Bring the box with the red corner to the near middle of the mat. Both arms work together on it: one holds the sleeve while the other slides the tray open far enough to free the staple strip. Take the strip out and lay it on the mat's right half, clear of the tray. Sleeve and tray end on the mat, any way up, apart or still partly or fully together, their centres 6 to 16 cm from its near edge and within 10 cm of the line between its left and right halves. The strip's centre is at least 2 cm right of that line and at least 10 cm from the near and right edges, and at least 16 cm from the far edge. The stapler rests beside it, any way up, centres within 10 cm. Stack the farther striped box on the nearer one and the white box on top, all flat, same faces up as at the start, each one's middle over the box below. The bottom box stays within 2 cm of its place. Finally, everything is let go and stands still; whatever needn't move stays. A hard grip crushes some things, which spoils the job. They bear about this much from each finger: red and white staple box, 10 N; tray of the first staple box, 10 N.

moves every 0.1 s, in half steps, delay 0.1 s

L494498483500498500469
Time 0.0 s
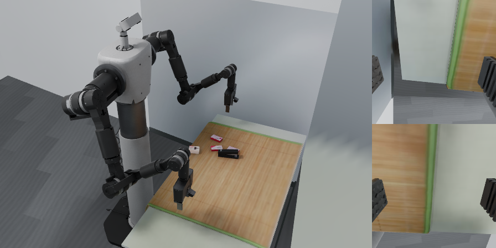C534 R501802527498600500466499406080e435781541 L573801733501600504465504406080e510782755

L491498467500494500469
L482496436498490501484
L474494414497488499500
L467490393497486499500
L463490382498484501500
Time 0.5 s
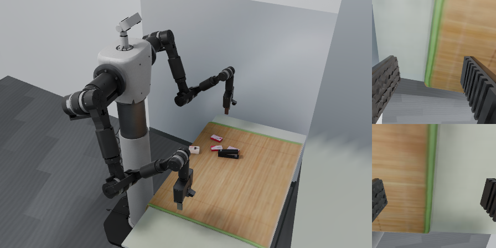C534 R501802527498600500466499406080e435781541 L568800720500600504475504403051e507782744

L461490376496484501500
L461488376496484499500
L460490379496484499500e486484437
L460490379496484501500e492482448
L462490384500484500500
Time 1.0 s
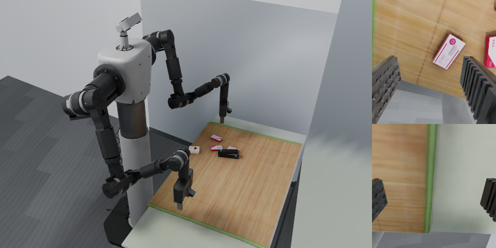C534 R501802527498600500466499406080e435781541 L557797689499600502494501400050e501779724

L460488380498484501500
L463514388498484501500e487484458
L466542397497486499500e499496490
L483574446499494498500
L493594487
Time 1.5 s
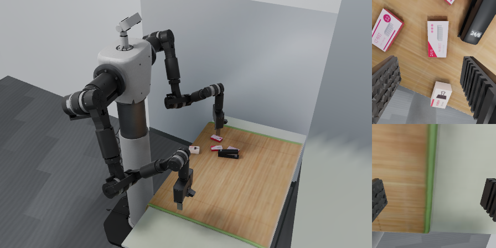C534 R501802527498600500466499406080e435781541 L548800661500600499509499400050e498775713

L497580503e513522549
L498556505e528514550
L506528511
L505510507
L503504501
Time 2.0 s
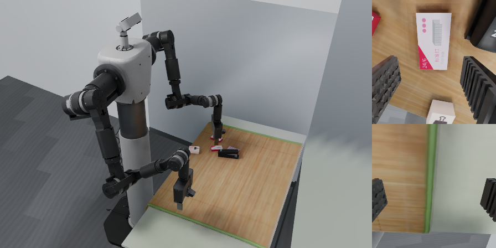C534 R501802527498600500466499406080e435781541 L547815661499600500509500400050e499779721

L502504499
L502504499
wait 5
L503516501
L506530500
L507546502e526502533
L507558502e534502541
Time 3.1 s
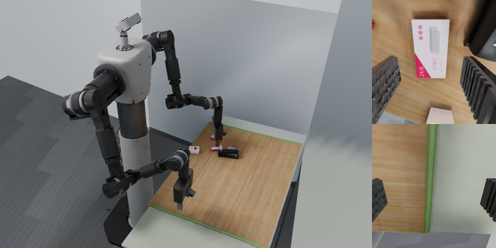C534 R501802527498600500466499406080e435781541 L548819660500600499509499400050e500780723

L510548511504500499493
L505532507503500501493
L500516500500500500488e521496518
L500506500500500500490e529494522
L506500506502502499495
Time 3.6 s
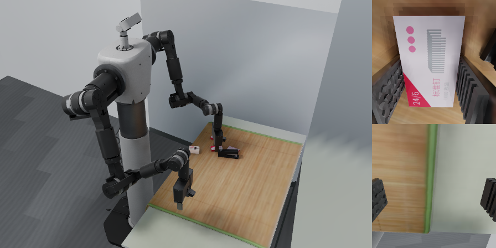C534 R501802527498600500466499406080e435781541 L548828660499600500509500400038e504780729

L504500505
L500500500
hold
hold
R498500513505502496460 L500484500
R497502527512504492460 L500468500
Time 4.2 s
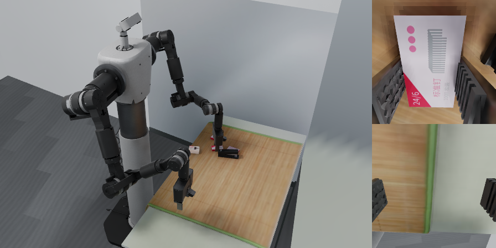C534 R501802527499600500466500406073e434781542 L549828661499600500509500400037e507779730

R493504553522508484465 L501438497
R492504573529512479484 L501414497e539474495
R488506593536514475493 L485410480497492499500e535472484
R486508605543516470500e397538496 L470418468499486498500
R482510612546516469500e296482294 L446450449498478501500
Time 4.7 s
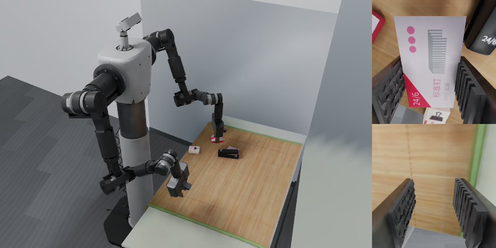C534 R501802546520595525460531414032e426785549 L547810659499600501514501401037e511775728

R468518596545510476500 L431478435497470503500
R450522558525506491500e347236130 L452492460499484503500e500492483
R456524556517510488500e419184179 L452496460499484503500e507490489
R459514559528518477500e451220276 L443496452500474500500
R439522581544522474500e444316378 L422494436499472503500
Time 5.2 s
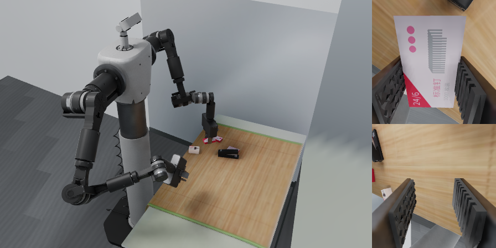C534 R503801570544575549466565432031e395763500 L534805648498600499536500407037e508773718

R445518596551524469500e437430460 L417494434498470505500
R454516610553522469500e441522519 L423494438498472505500e476490462
R459520614548516475500 L429494442498476505500e507482478
R473516611546516475500 L457496462500484500500
R477514616551520471500e305712797 L475496477500490500500
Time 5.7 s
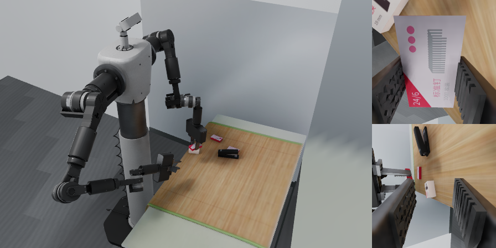C534 R495802595568536564482593467031e379756499 L514804632495600497559501419037e500771708

R482514600548522475500e330668814 L485498488
R493512577544524480500e384604785 L497500497
R522510562523514494500 Le522492507
R551506556509506501500 Le526490508
R549496544 L505498502
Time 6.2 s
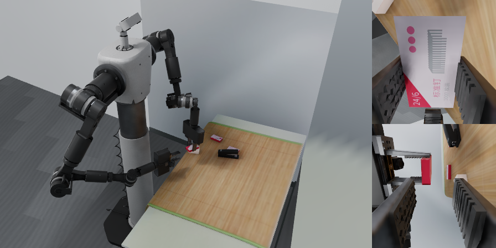C534 R496804617579506561495600496031e355786551 L511803630494600496561501421037e502770708

R539496533
R520498516
R508498504
hold
hold
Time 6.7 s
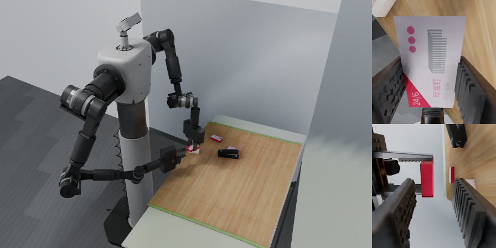C534 R502804622579505561496600497031e363790554 L512803630495600496561500421037e503769708

hold
hold
R506500506500500500478
R512498511500500500478
R515498512500500500492
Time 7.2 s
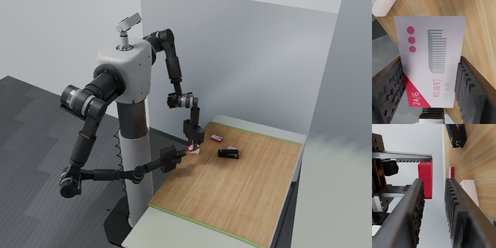C534 R503804622579505561496600497014e363790554 L512803630495600496561500421037e503769708

R514500510
R508500506
hold
hold
hold
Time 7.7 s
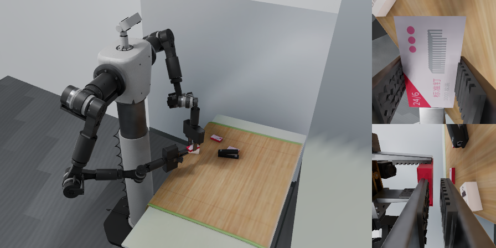C534 R505804624579505561496600497010e366791555 L512803630495600496561500421037e503769708

R504500505
R509500507
R512500511
R514500510
R520500514
R526500520
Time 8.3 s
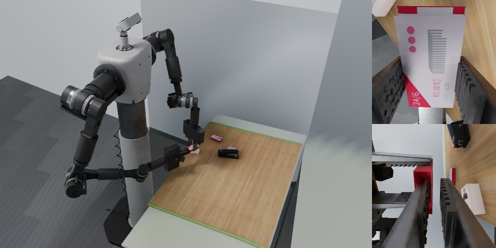C534 R508804626579506561496600497010e369792556 L512803630495600496561500421037e503769708

R529500524
R529498524
R528498520
R526498519
R503498501
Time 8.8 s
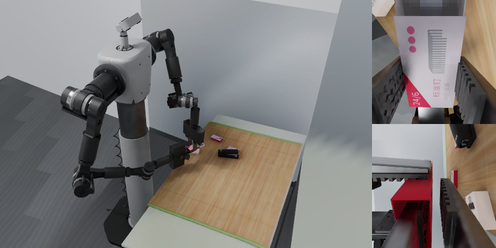C534 R514805631579506561496600497010e375793559 L512803630495600496561500421037e503769708

R480496486
R460500472
R451500462
R456502467
R466502476e461490497
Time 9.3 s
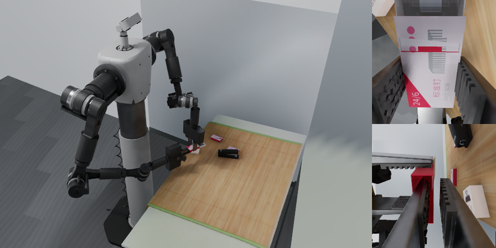C534 R507804626579505561495600497009e371792555 L512803630495600496561500421037e503769708

R483500487500490500514e496494476
R494500496500480500514
R499494496500464500505
R497494497501450502500
R503494490497446499500
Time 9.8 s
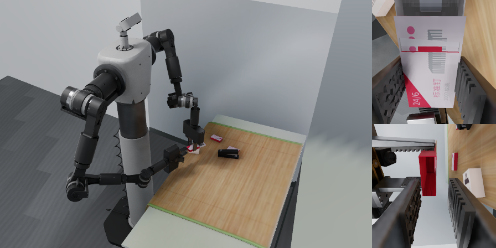C534 R503803625560504580495600498023e377789544 L512803630495600496561500421037e503769708

R505494490499446498500
R509494490500462500500e589488471
R512494492500476500500e561494491
R506496498499490498500
R506498500
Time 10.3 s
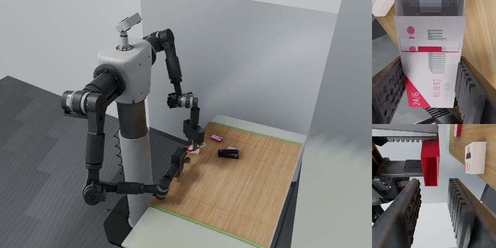C534 R503803623533504594496600497023e397786533 L512803630495600496561500421037e503769708

hold
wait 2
R512500511
R524500521
R531498527
R531498527
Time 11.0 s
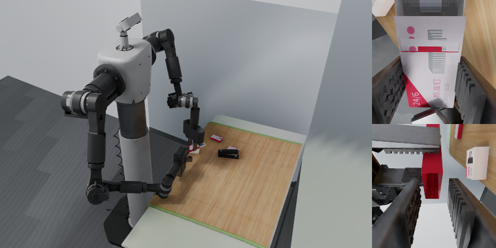C534 R506803626533505594496600496023e400787534 L512803630495600496561500421037e504769708

R519498517500498500487 Le512496504
R506498506500500500487 Le512496504
R502500499500500500495 L505500502
hold
hold
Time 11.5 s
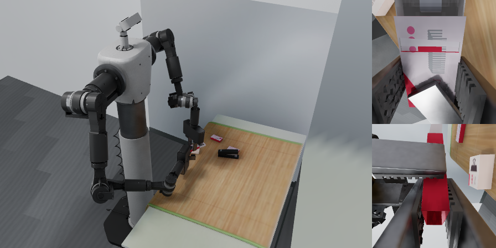C534 R510802629533505594496600497014e404787537 L512803630494600496561500421037e505768708

hold
L500500500500500500514
L500500500500500500514
L500482500500500500505
L500464500
L518452504499508498500
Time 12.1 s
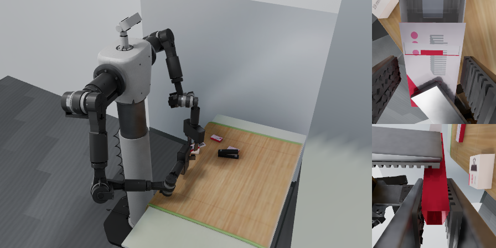C534 R510802629533505594496600497014e404787537 L512802630495600497561501421050e506768709

L538448512499516498500
R499504498494500494500 L571476526499526498500e567468527
R499508496485498488500 L595508536501534496500e577472549
R496514495471498476500 L610520548502536495500
R497518491461496467500 L607520545502536495500
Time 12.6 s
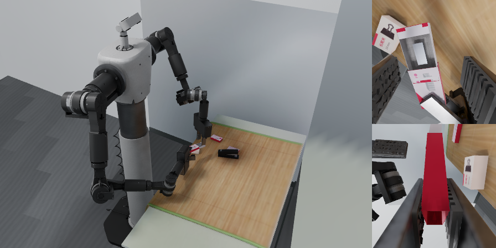C534 R509804629533510594503599488014e404787535 L527796636495600497540500409050e518761713

R493522487452494460500 L607520545502536495500
R495526485444494454500e493486468 L608522547501536497500
R493526486443494452500e490486472 L608520547501536497500e538480542
R495524487443494452500 L608520547502536495500e532482536
R493526486443494452500 L592520540501532497500
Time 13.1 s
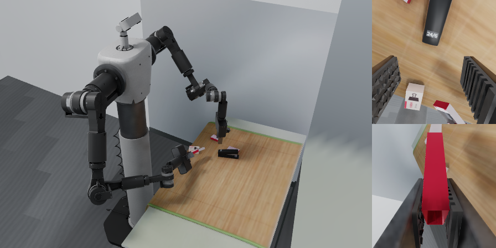C534 R509812626539541583540573445014e403783527 L553802647497600499504499400050e531755725

R493522487445494452500 L583516537501528497500
R492520490446494455500 L563510529501520497500
R494514494449494458500 L543506521501512497500e506494506
R495510498457494462500 L520504510500506500500e496504499
R494506502463496468500
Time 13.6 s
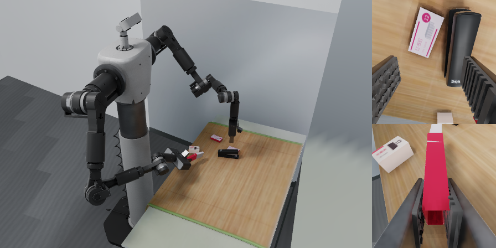C534 R508818621557558559563514424014e400781524 L571805654500600500484500401050e537751730

R496506501467498473500
R495504504472498474500
R497504503472498474500
R495506504470498475500
R498504505472498474500
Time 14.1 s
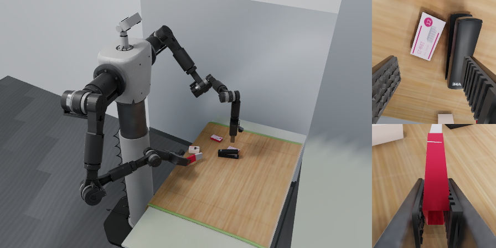C534 R508820621571556542564473428013e392786532 L571805654500600500484500401050e537751730

R496502506472498476500
R495504504479500482500
R496500506484498484500
R497502503491500493500
R497502503
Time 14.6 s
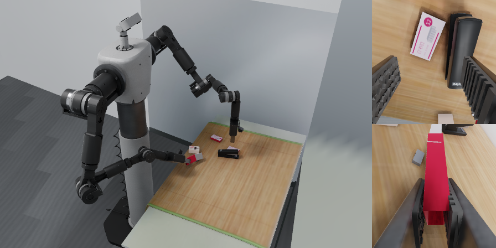C534 R508820620581550532557447437013e385789539 L571805654500600500484500401050e537751730

hold
hold
hold
hold
R503500497508500506500
R506502492514500510500
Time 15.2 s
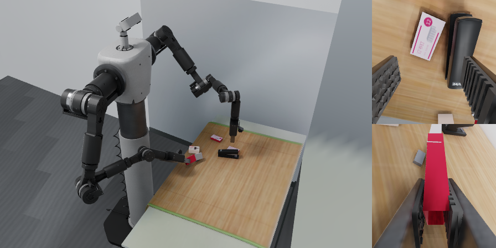C534 R507820621581550532557449436014e386788538 L571805654500600500484500401050e536751730

R517500481526500519500
R520502478536500525500
R525502468538500529500
R525504468541500532500
R524506471531502523500
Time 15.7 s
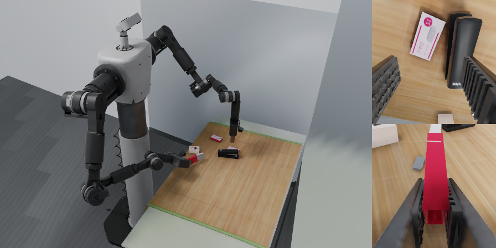C534 R510820619569554549565486425014e398781524 L571805654500600500484500401050e536751730

R519512474520502514500
R508520487509500507500e530472470
R507528489e522482484
R501518497
R500506500
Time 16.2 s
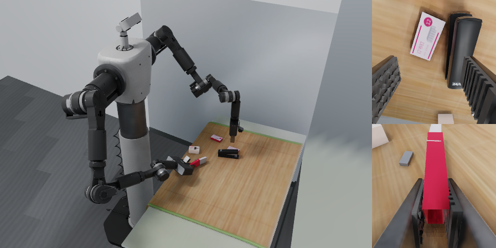C534 R513825615564553556565502424014e406773514 L571805654500600500484500401050e536751730

hold
hold
R500500500500500500511
R500498500500500500511
R499494498494500506500
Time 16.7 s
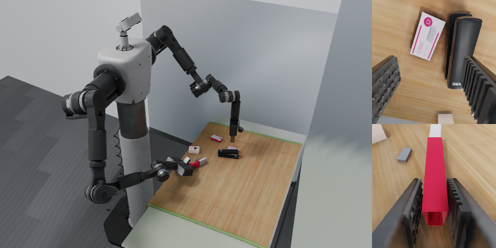C534 R513825615564553556565502424022e407773514 L571805654500600500484500401050e536751730

R499490498488500515500
R503474501477500525500
R504464501468500535500
R510446505461498541500
R511442507455498548500e679456562
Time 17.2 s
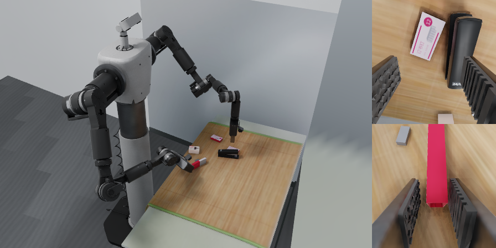C534 R510823612546579541564502424024e420773520 L571805654500600500484500401050e536751730

R518436515455498548500e689440586
R517440517453496548500
R533464565468510537500
R549486610483526523500
R534506609490524519500
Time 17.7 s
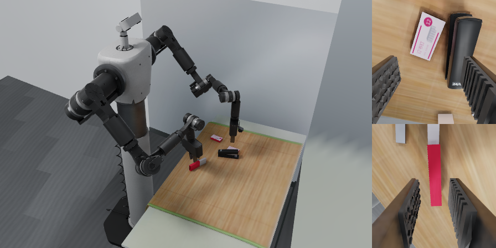C534 R515813619508599506558500419024e459761545 L571805654500600500484500401050e536751730

R524512593491518516500
R515522554494510508500
R505530526e494510532
R499520504e491514510
R496506501
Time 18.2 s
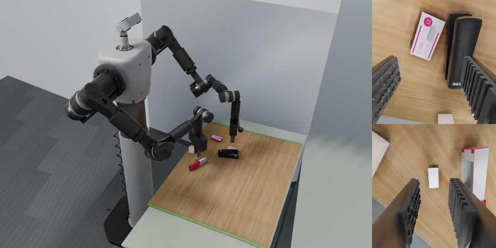C534 R519819633500600499549499413024e467759567 L571805654500600500484500401050e536751730

hold
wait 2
R500512500500496500500
R502526499500490500500
R501534497500492500500
R499538498
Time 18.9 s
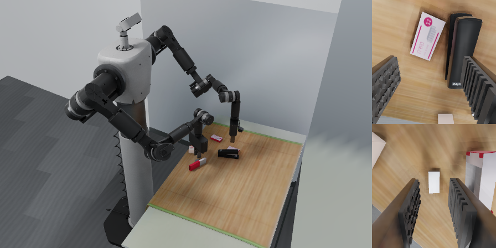C534 R520822634500600500553500415024e466760568 L571805654500600500484500401050e536751730

R498532501
R498522501
R498510501500500500484
R497502499500500500484
R499500498500500500494
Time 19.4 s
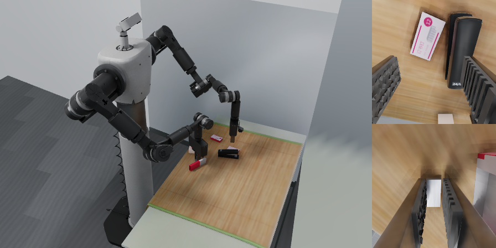C534 R520828633500600500553500415011e465762568 L571805654500600500484500401050e536751730

hold
hold
hold
R500500500500500500514
R501500502500500500514
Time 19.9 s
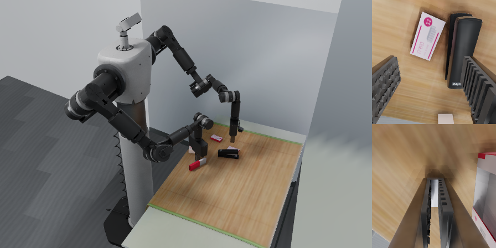C534 R520828633500600500553500415011e464762568 L571805654500600500484500401050e536751730

R500500500500500500505
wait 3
R500504500
R500508500
R498506501
hold
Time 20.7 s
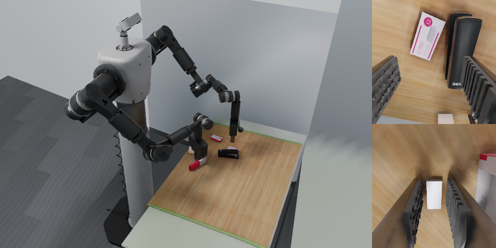C534 R520828634500600500553500415020e464762568 L571805654500600500484500401050e536751730

hold
hold
hold
R500500500500500500488
R500500500500500500488
R500500500
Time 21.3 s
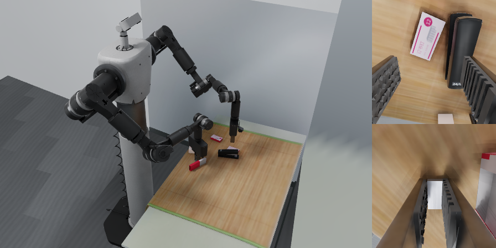C534 R520828634500600500553500415011e464762568 L571805654500600500484500401050e536751730

hold
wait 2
R500484500
R500468500
R505442496
R512418492
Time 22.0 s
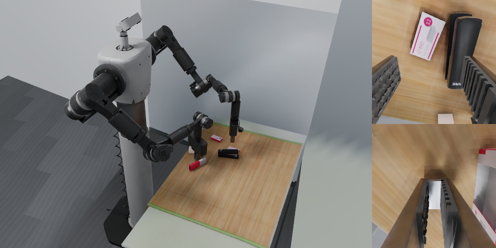C534 R519825633500600499554500416010e465761567 L571805654500600500484500401050e536751730

R544436461
R570464435
R579502417
R578528415
R565538426
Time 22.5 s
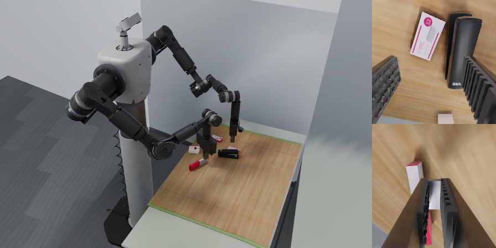C534 R535817618500600500554500416010e471753562 L571805654500600500484500401050e536751730

R553536441
R529540469
R509546488
R499536498
R498526501
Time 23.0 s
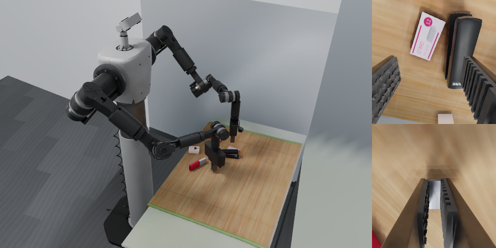C534 R542827610500600499553499415010e471752561 L571805654500600500484500401050e536751730

R500512500
hold
Re496508506
Re496508506
R497500503
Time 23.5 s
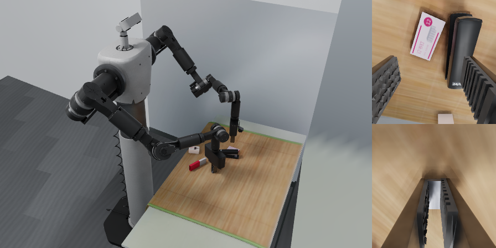C534 R543829610501600499553499415010e471753562 L571805654500600500484500401050e536751730

hold
hold
hold
hold
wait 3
R500500500500500500515
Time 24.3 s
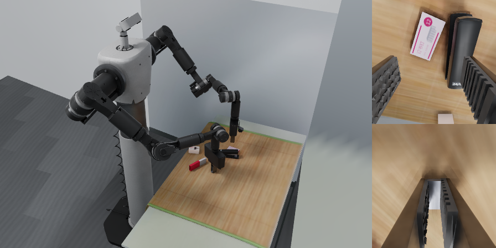C534 R542829610500600500553499415010e471754562 L571805654500600500484500401050e536751730

R500500500500500500515
R500484500500500500505
R502466499
R503438497
R501414496
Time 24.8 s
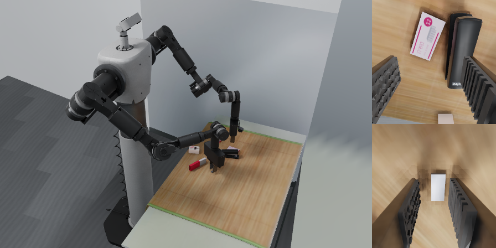C534 R541823610499600499553500415024e471753559 L571805654500600500484500401050e536751729

R490418453500500500540 L497494491
R480432412499500498540 L491488480
R472460376499500498540 L482478462
R465476364499500498520 L478472448
R462484356498502501505e443514399 L484504459e482498462
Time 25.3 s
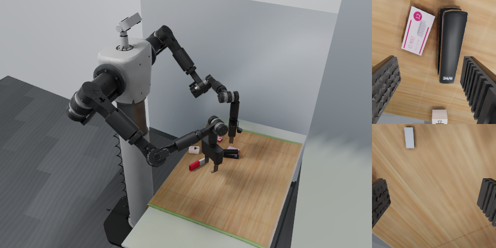C534 R536807592500600500554500416077e468750544 L568803649499600500484500401050e535750726

R462484361e442512408 L490540476e478516480
R467486382 L490546491
R472488397 L496532499
R481492426 L498516501
R487496450 L500506500
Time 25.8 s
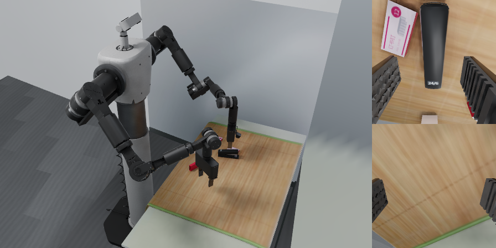C534 R528803563499600499554500416080e456751523 L567808644499600500484500401050e533751722

R493498475
R497498492
hold
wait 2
L496514499
L491528499500502500500
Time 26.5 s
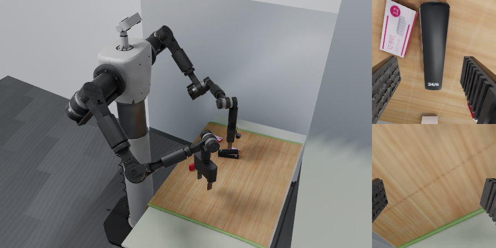C534 R527803559499600499553500415080e454750520 L567810644499600500484500401050e532752722

L490550501
L492566501500502500500
L494568502
L497562503
L499544503502500499489
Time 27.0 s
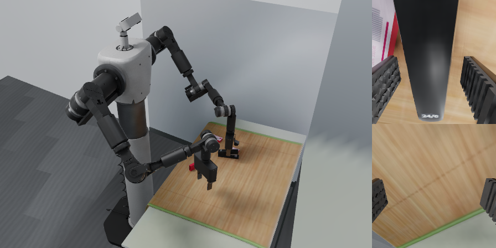C534 R527803559499600499553500415080e454750519 L566823644500600500482499402050e529756722

L497532503502500499489
L498516501500500500476
L498504501501500502479
L500500500500500500488e492504494
L502500499500500500488e492506496
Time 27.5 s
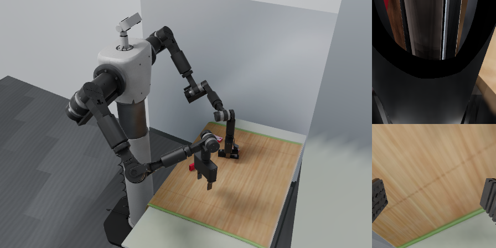C534 R527803559499600499553500415080e454750519 L565829644500600500482500402033e528757722

L497500499500500500488
hold
hold
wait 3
L500486500
L500470500
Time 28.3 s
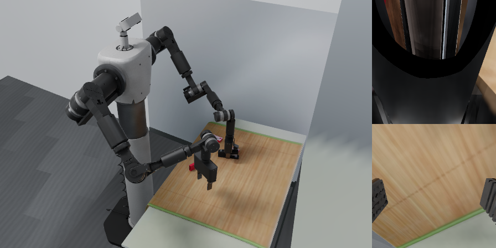C534 R527803559499600499553500415080e454750519 L565828644500600500482500402033e527758721

L496446489
L488430479
L471460440
L450496405
L447512408
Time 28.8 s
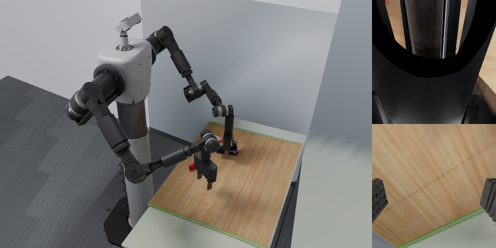C534 R527803559499600499553500415080e454750519 L560819637500600501482501402033e527754715

L451518422
L471530455
L487538481
L494532494
L497524499
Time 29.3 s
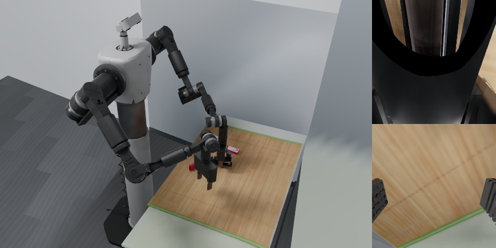C534 R527803559499600499553500415080e454750519 L553826624500600500482500402033e520750703

L499510498
hold
hold
hold
L500500500500500500518
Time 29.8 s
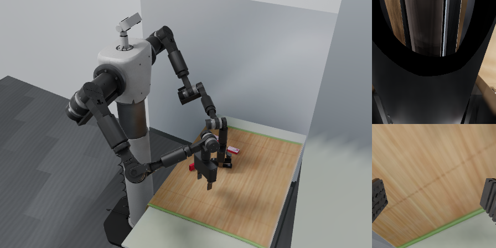C534 R527803559499600499553500415080e454750519 L553828624500600501482501402033e519750702

L500500500500500500518
L500484500500500500508
L500468500
L500442500
L500420500
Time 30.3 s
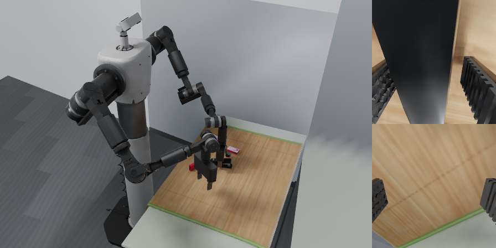C534 R527803559499600499553500415080e454750519 L551822623500600501481501402051e521749703

L512404509498502501500
L520398521
L539436552499514498500
L554478576499528498500
L565502594500528500500
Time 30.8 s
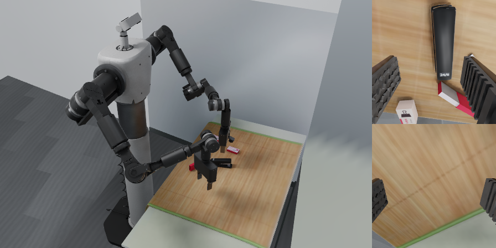C534 R527803559499600499553500415080e454750519 L557802630500600500473500404051e527747709

L565508596500526500500
L564512598501526497500
L562514597501528497500
L542542566502516499500
L523568536
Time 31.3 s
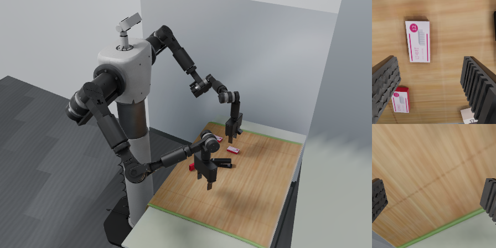C534 R527803559499600499553500415080e454750519 L572806653500600500449500414051e536751728

L505562515
L501544508e480526498
L499522503e483518495
L493508498
hold
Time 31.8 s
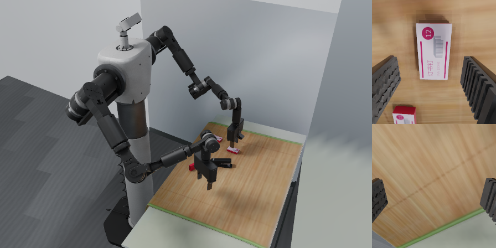C534 R527803559499600499553500415080e454750519 L574817656500600501449501414051e534755731

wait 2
L500514500
L498528501
L496542501
L496550501
L497542503501500502492
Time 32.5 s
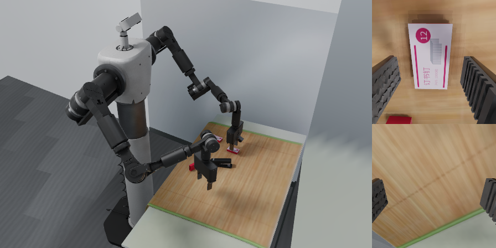C534 R527803559499600499553500415080e454750519 L574823656500600500449500414051e533757731

L497530503501500502492
L500514500500500500487
L500504500500500500489
L500500500500500500495e493508498
Le493508498
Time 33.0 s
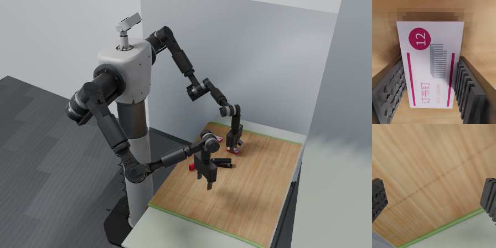C534 R527803559499600499553500415080e454750519 L574828656500600500449500414036e532758731

hold
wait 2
L500500500500500500507
L498480501
L499462503
L477456531
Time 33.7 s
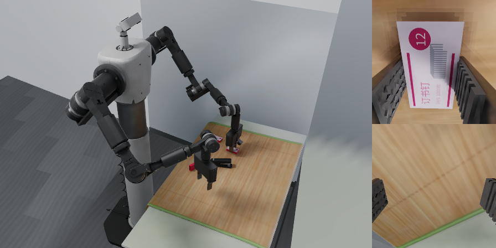C534 R527803559499600499553500415080e454750519 L573826656499600501448500415036e531760732

L454458561499502498500
L437474586497506499500
L424486605
L428492602500504500500e452562587
L429494595500506500500e448556575
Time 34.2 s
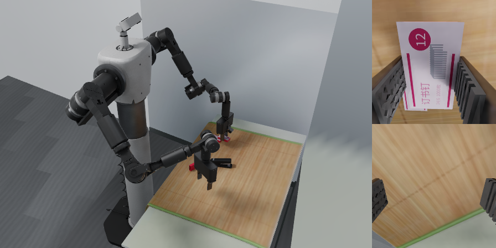C534 R527803559499600499553500415080e454750519 L559816674500600500446500416036e527769750

L452522557
L479548531
L492542513
L496530506
L499514503
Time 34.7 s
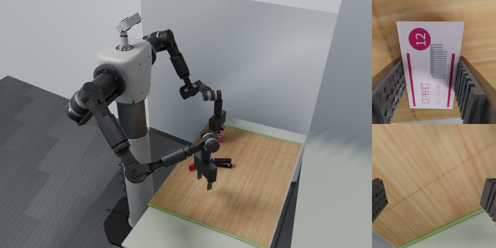C534 R527803559499600499553500415080e454750519 L550822685500600499445499417036e519777761

L499504503e491506493
Le493506492
hold
hold
hold
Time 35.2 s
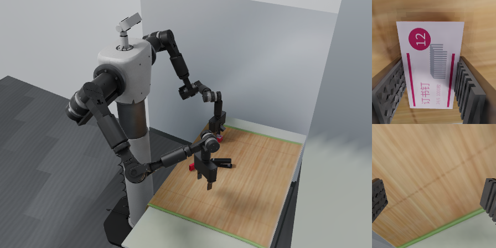C534 R527803559499600499553500415080e454750519 L550824686500600500445500417036e518778761

L500500500502500499514
L500500500500500500511
L502480499
L501464502
L483450481500492500506
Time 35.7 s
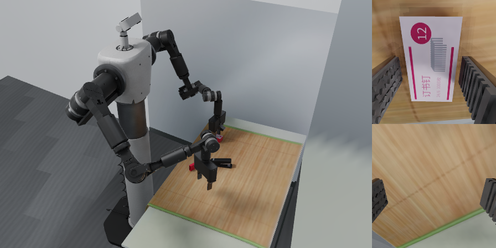C534 R527803559499600499553500415080e454750519 L550822686500600500444500417048e517778759

L461442463500486500506
L436450438500480500500e462518416
L418464423500472500500e442526400
L404470413496472501500
L405468417496474501500
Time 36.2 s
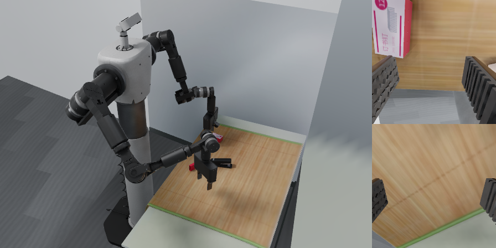C534 R527803559499600499553500415080e454750519 L537810674500600501462501407053e511780743

L407468416498472501500
L407468416498472501500
L429506438499480503500
L451546458499488503500
L478554485
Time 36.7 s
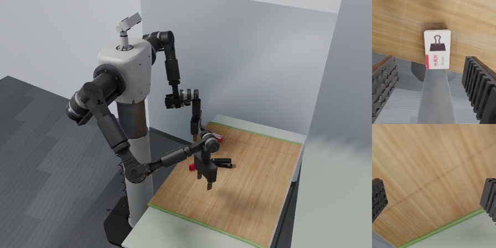C534 R527803559499600499553500415080e454750519 L517806656500600499485499401053e498782724

L491546499
L499524503
L499508503
hold
hold
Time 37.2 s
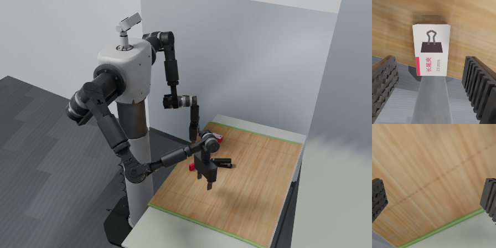C534 R527803559499600499553500415080e454750519 L515814655499600500487500401053e494784726

L500516500
L501532502
L501548504
L501558504
L499548504502500499492
L498534505502500499492
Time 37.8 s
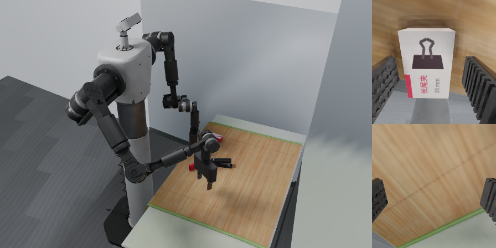C534 R527803559499600499553500415080e454750519 L515824654500600499487499401051e493786730

L499516503500500500481
L501504502500500500483
L501500502500500500493
Le490502497
Le490502495
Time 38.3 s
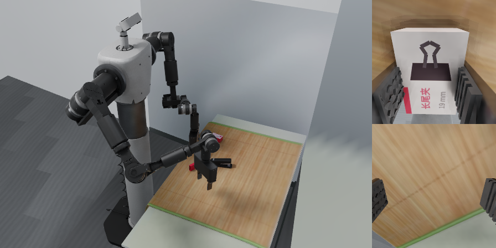C534 R527803559499600499553500415080e454750519 L515827655500600500487500401034e493787731

hold
L500500500500500500507
hold
L500486500
L501470502
L520460514500508500500
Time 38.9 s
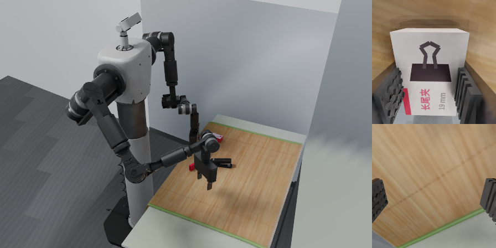C534 R527803559499600499553500415080e454750519 L515826656500600501487501401033e493787732

L540458528500514500500
L565466547499520498500
L579474563499526498500
L587478573499526498500
L589478573499526498500
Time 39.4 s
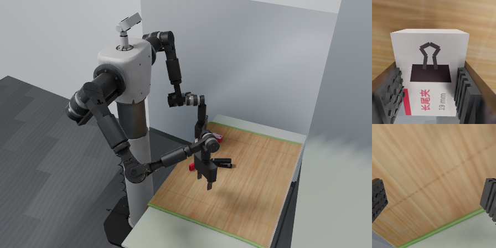C534 R527803559499600499553500415080e454750519 L527817666499600500468499405033e502784738

L589478573501526497500e548482553
L587476573501524497500e546480552
L572486560500520500500
L565494551499518498500
L538516531501510497500
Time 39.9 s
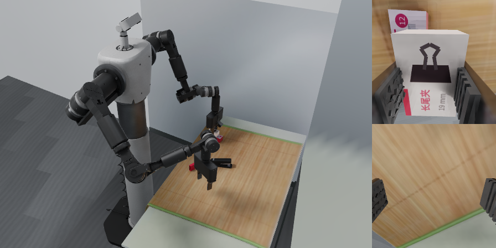C534 R527803559499600499553500415080e454750519 L548813684499600500445499416033e515780752

L516536516
L502536506
L499526503
L498512501
hold
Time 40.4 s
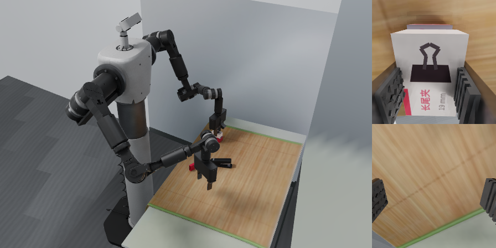C534 R527803559499600499553500415080e454750519 L551819685500600500445500417033e516779756

hold
hold
L500500500500500500520
L500500500500500500520
L502482499500500500508
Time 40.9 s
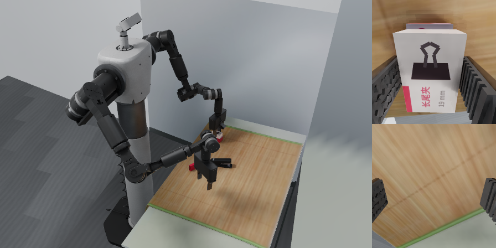C534 R527803559499600499553500415080e454750519 L551819685500600500445500417049e516779756

L500464500
L505436509498500501527
L509414520498500501527
L528438569499500498512
L546470613
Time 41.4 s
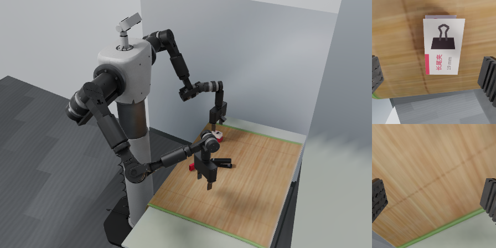C534 R527803559499600499553500415080e454750519 L552806690499600500444500417080e519777757

L547488621
L538492608e492500573
L527494577e489502546
L517498549
L508500523
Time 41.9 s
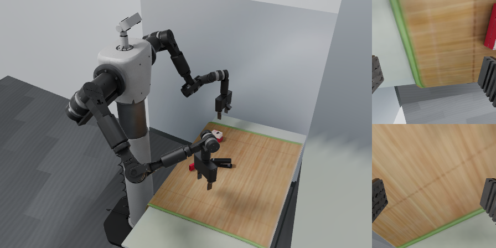C534 R527803559499600499553500415080e454750519 L561802714500600500444500417080e520776773

L503500508
hold
hold
hold
hold
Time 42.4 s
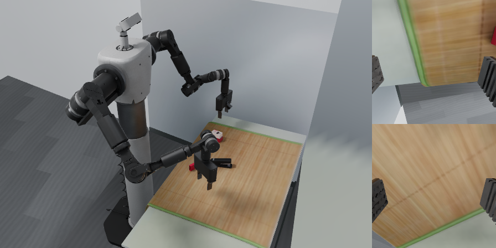C534 R527803559499600499553500415080e454750519 L562802716500600501445501417080e520775775

hold
hold
hold
hold
hold
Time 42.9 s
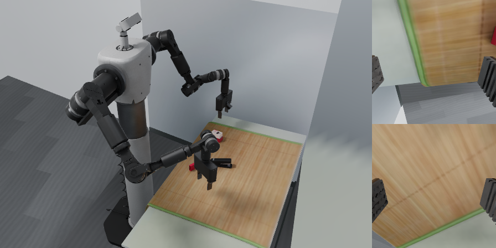C534 R527803559499600499553500415080e454750519 L562802716500600501445501417080e520775775

hold
hold
hold
hold
hold
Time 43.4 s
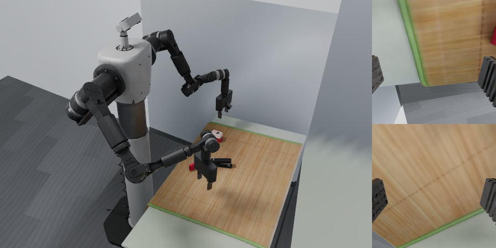C534 R527803559499600499553500415080e454750519 L562802716500600501445501417080e520775775

done
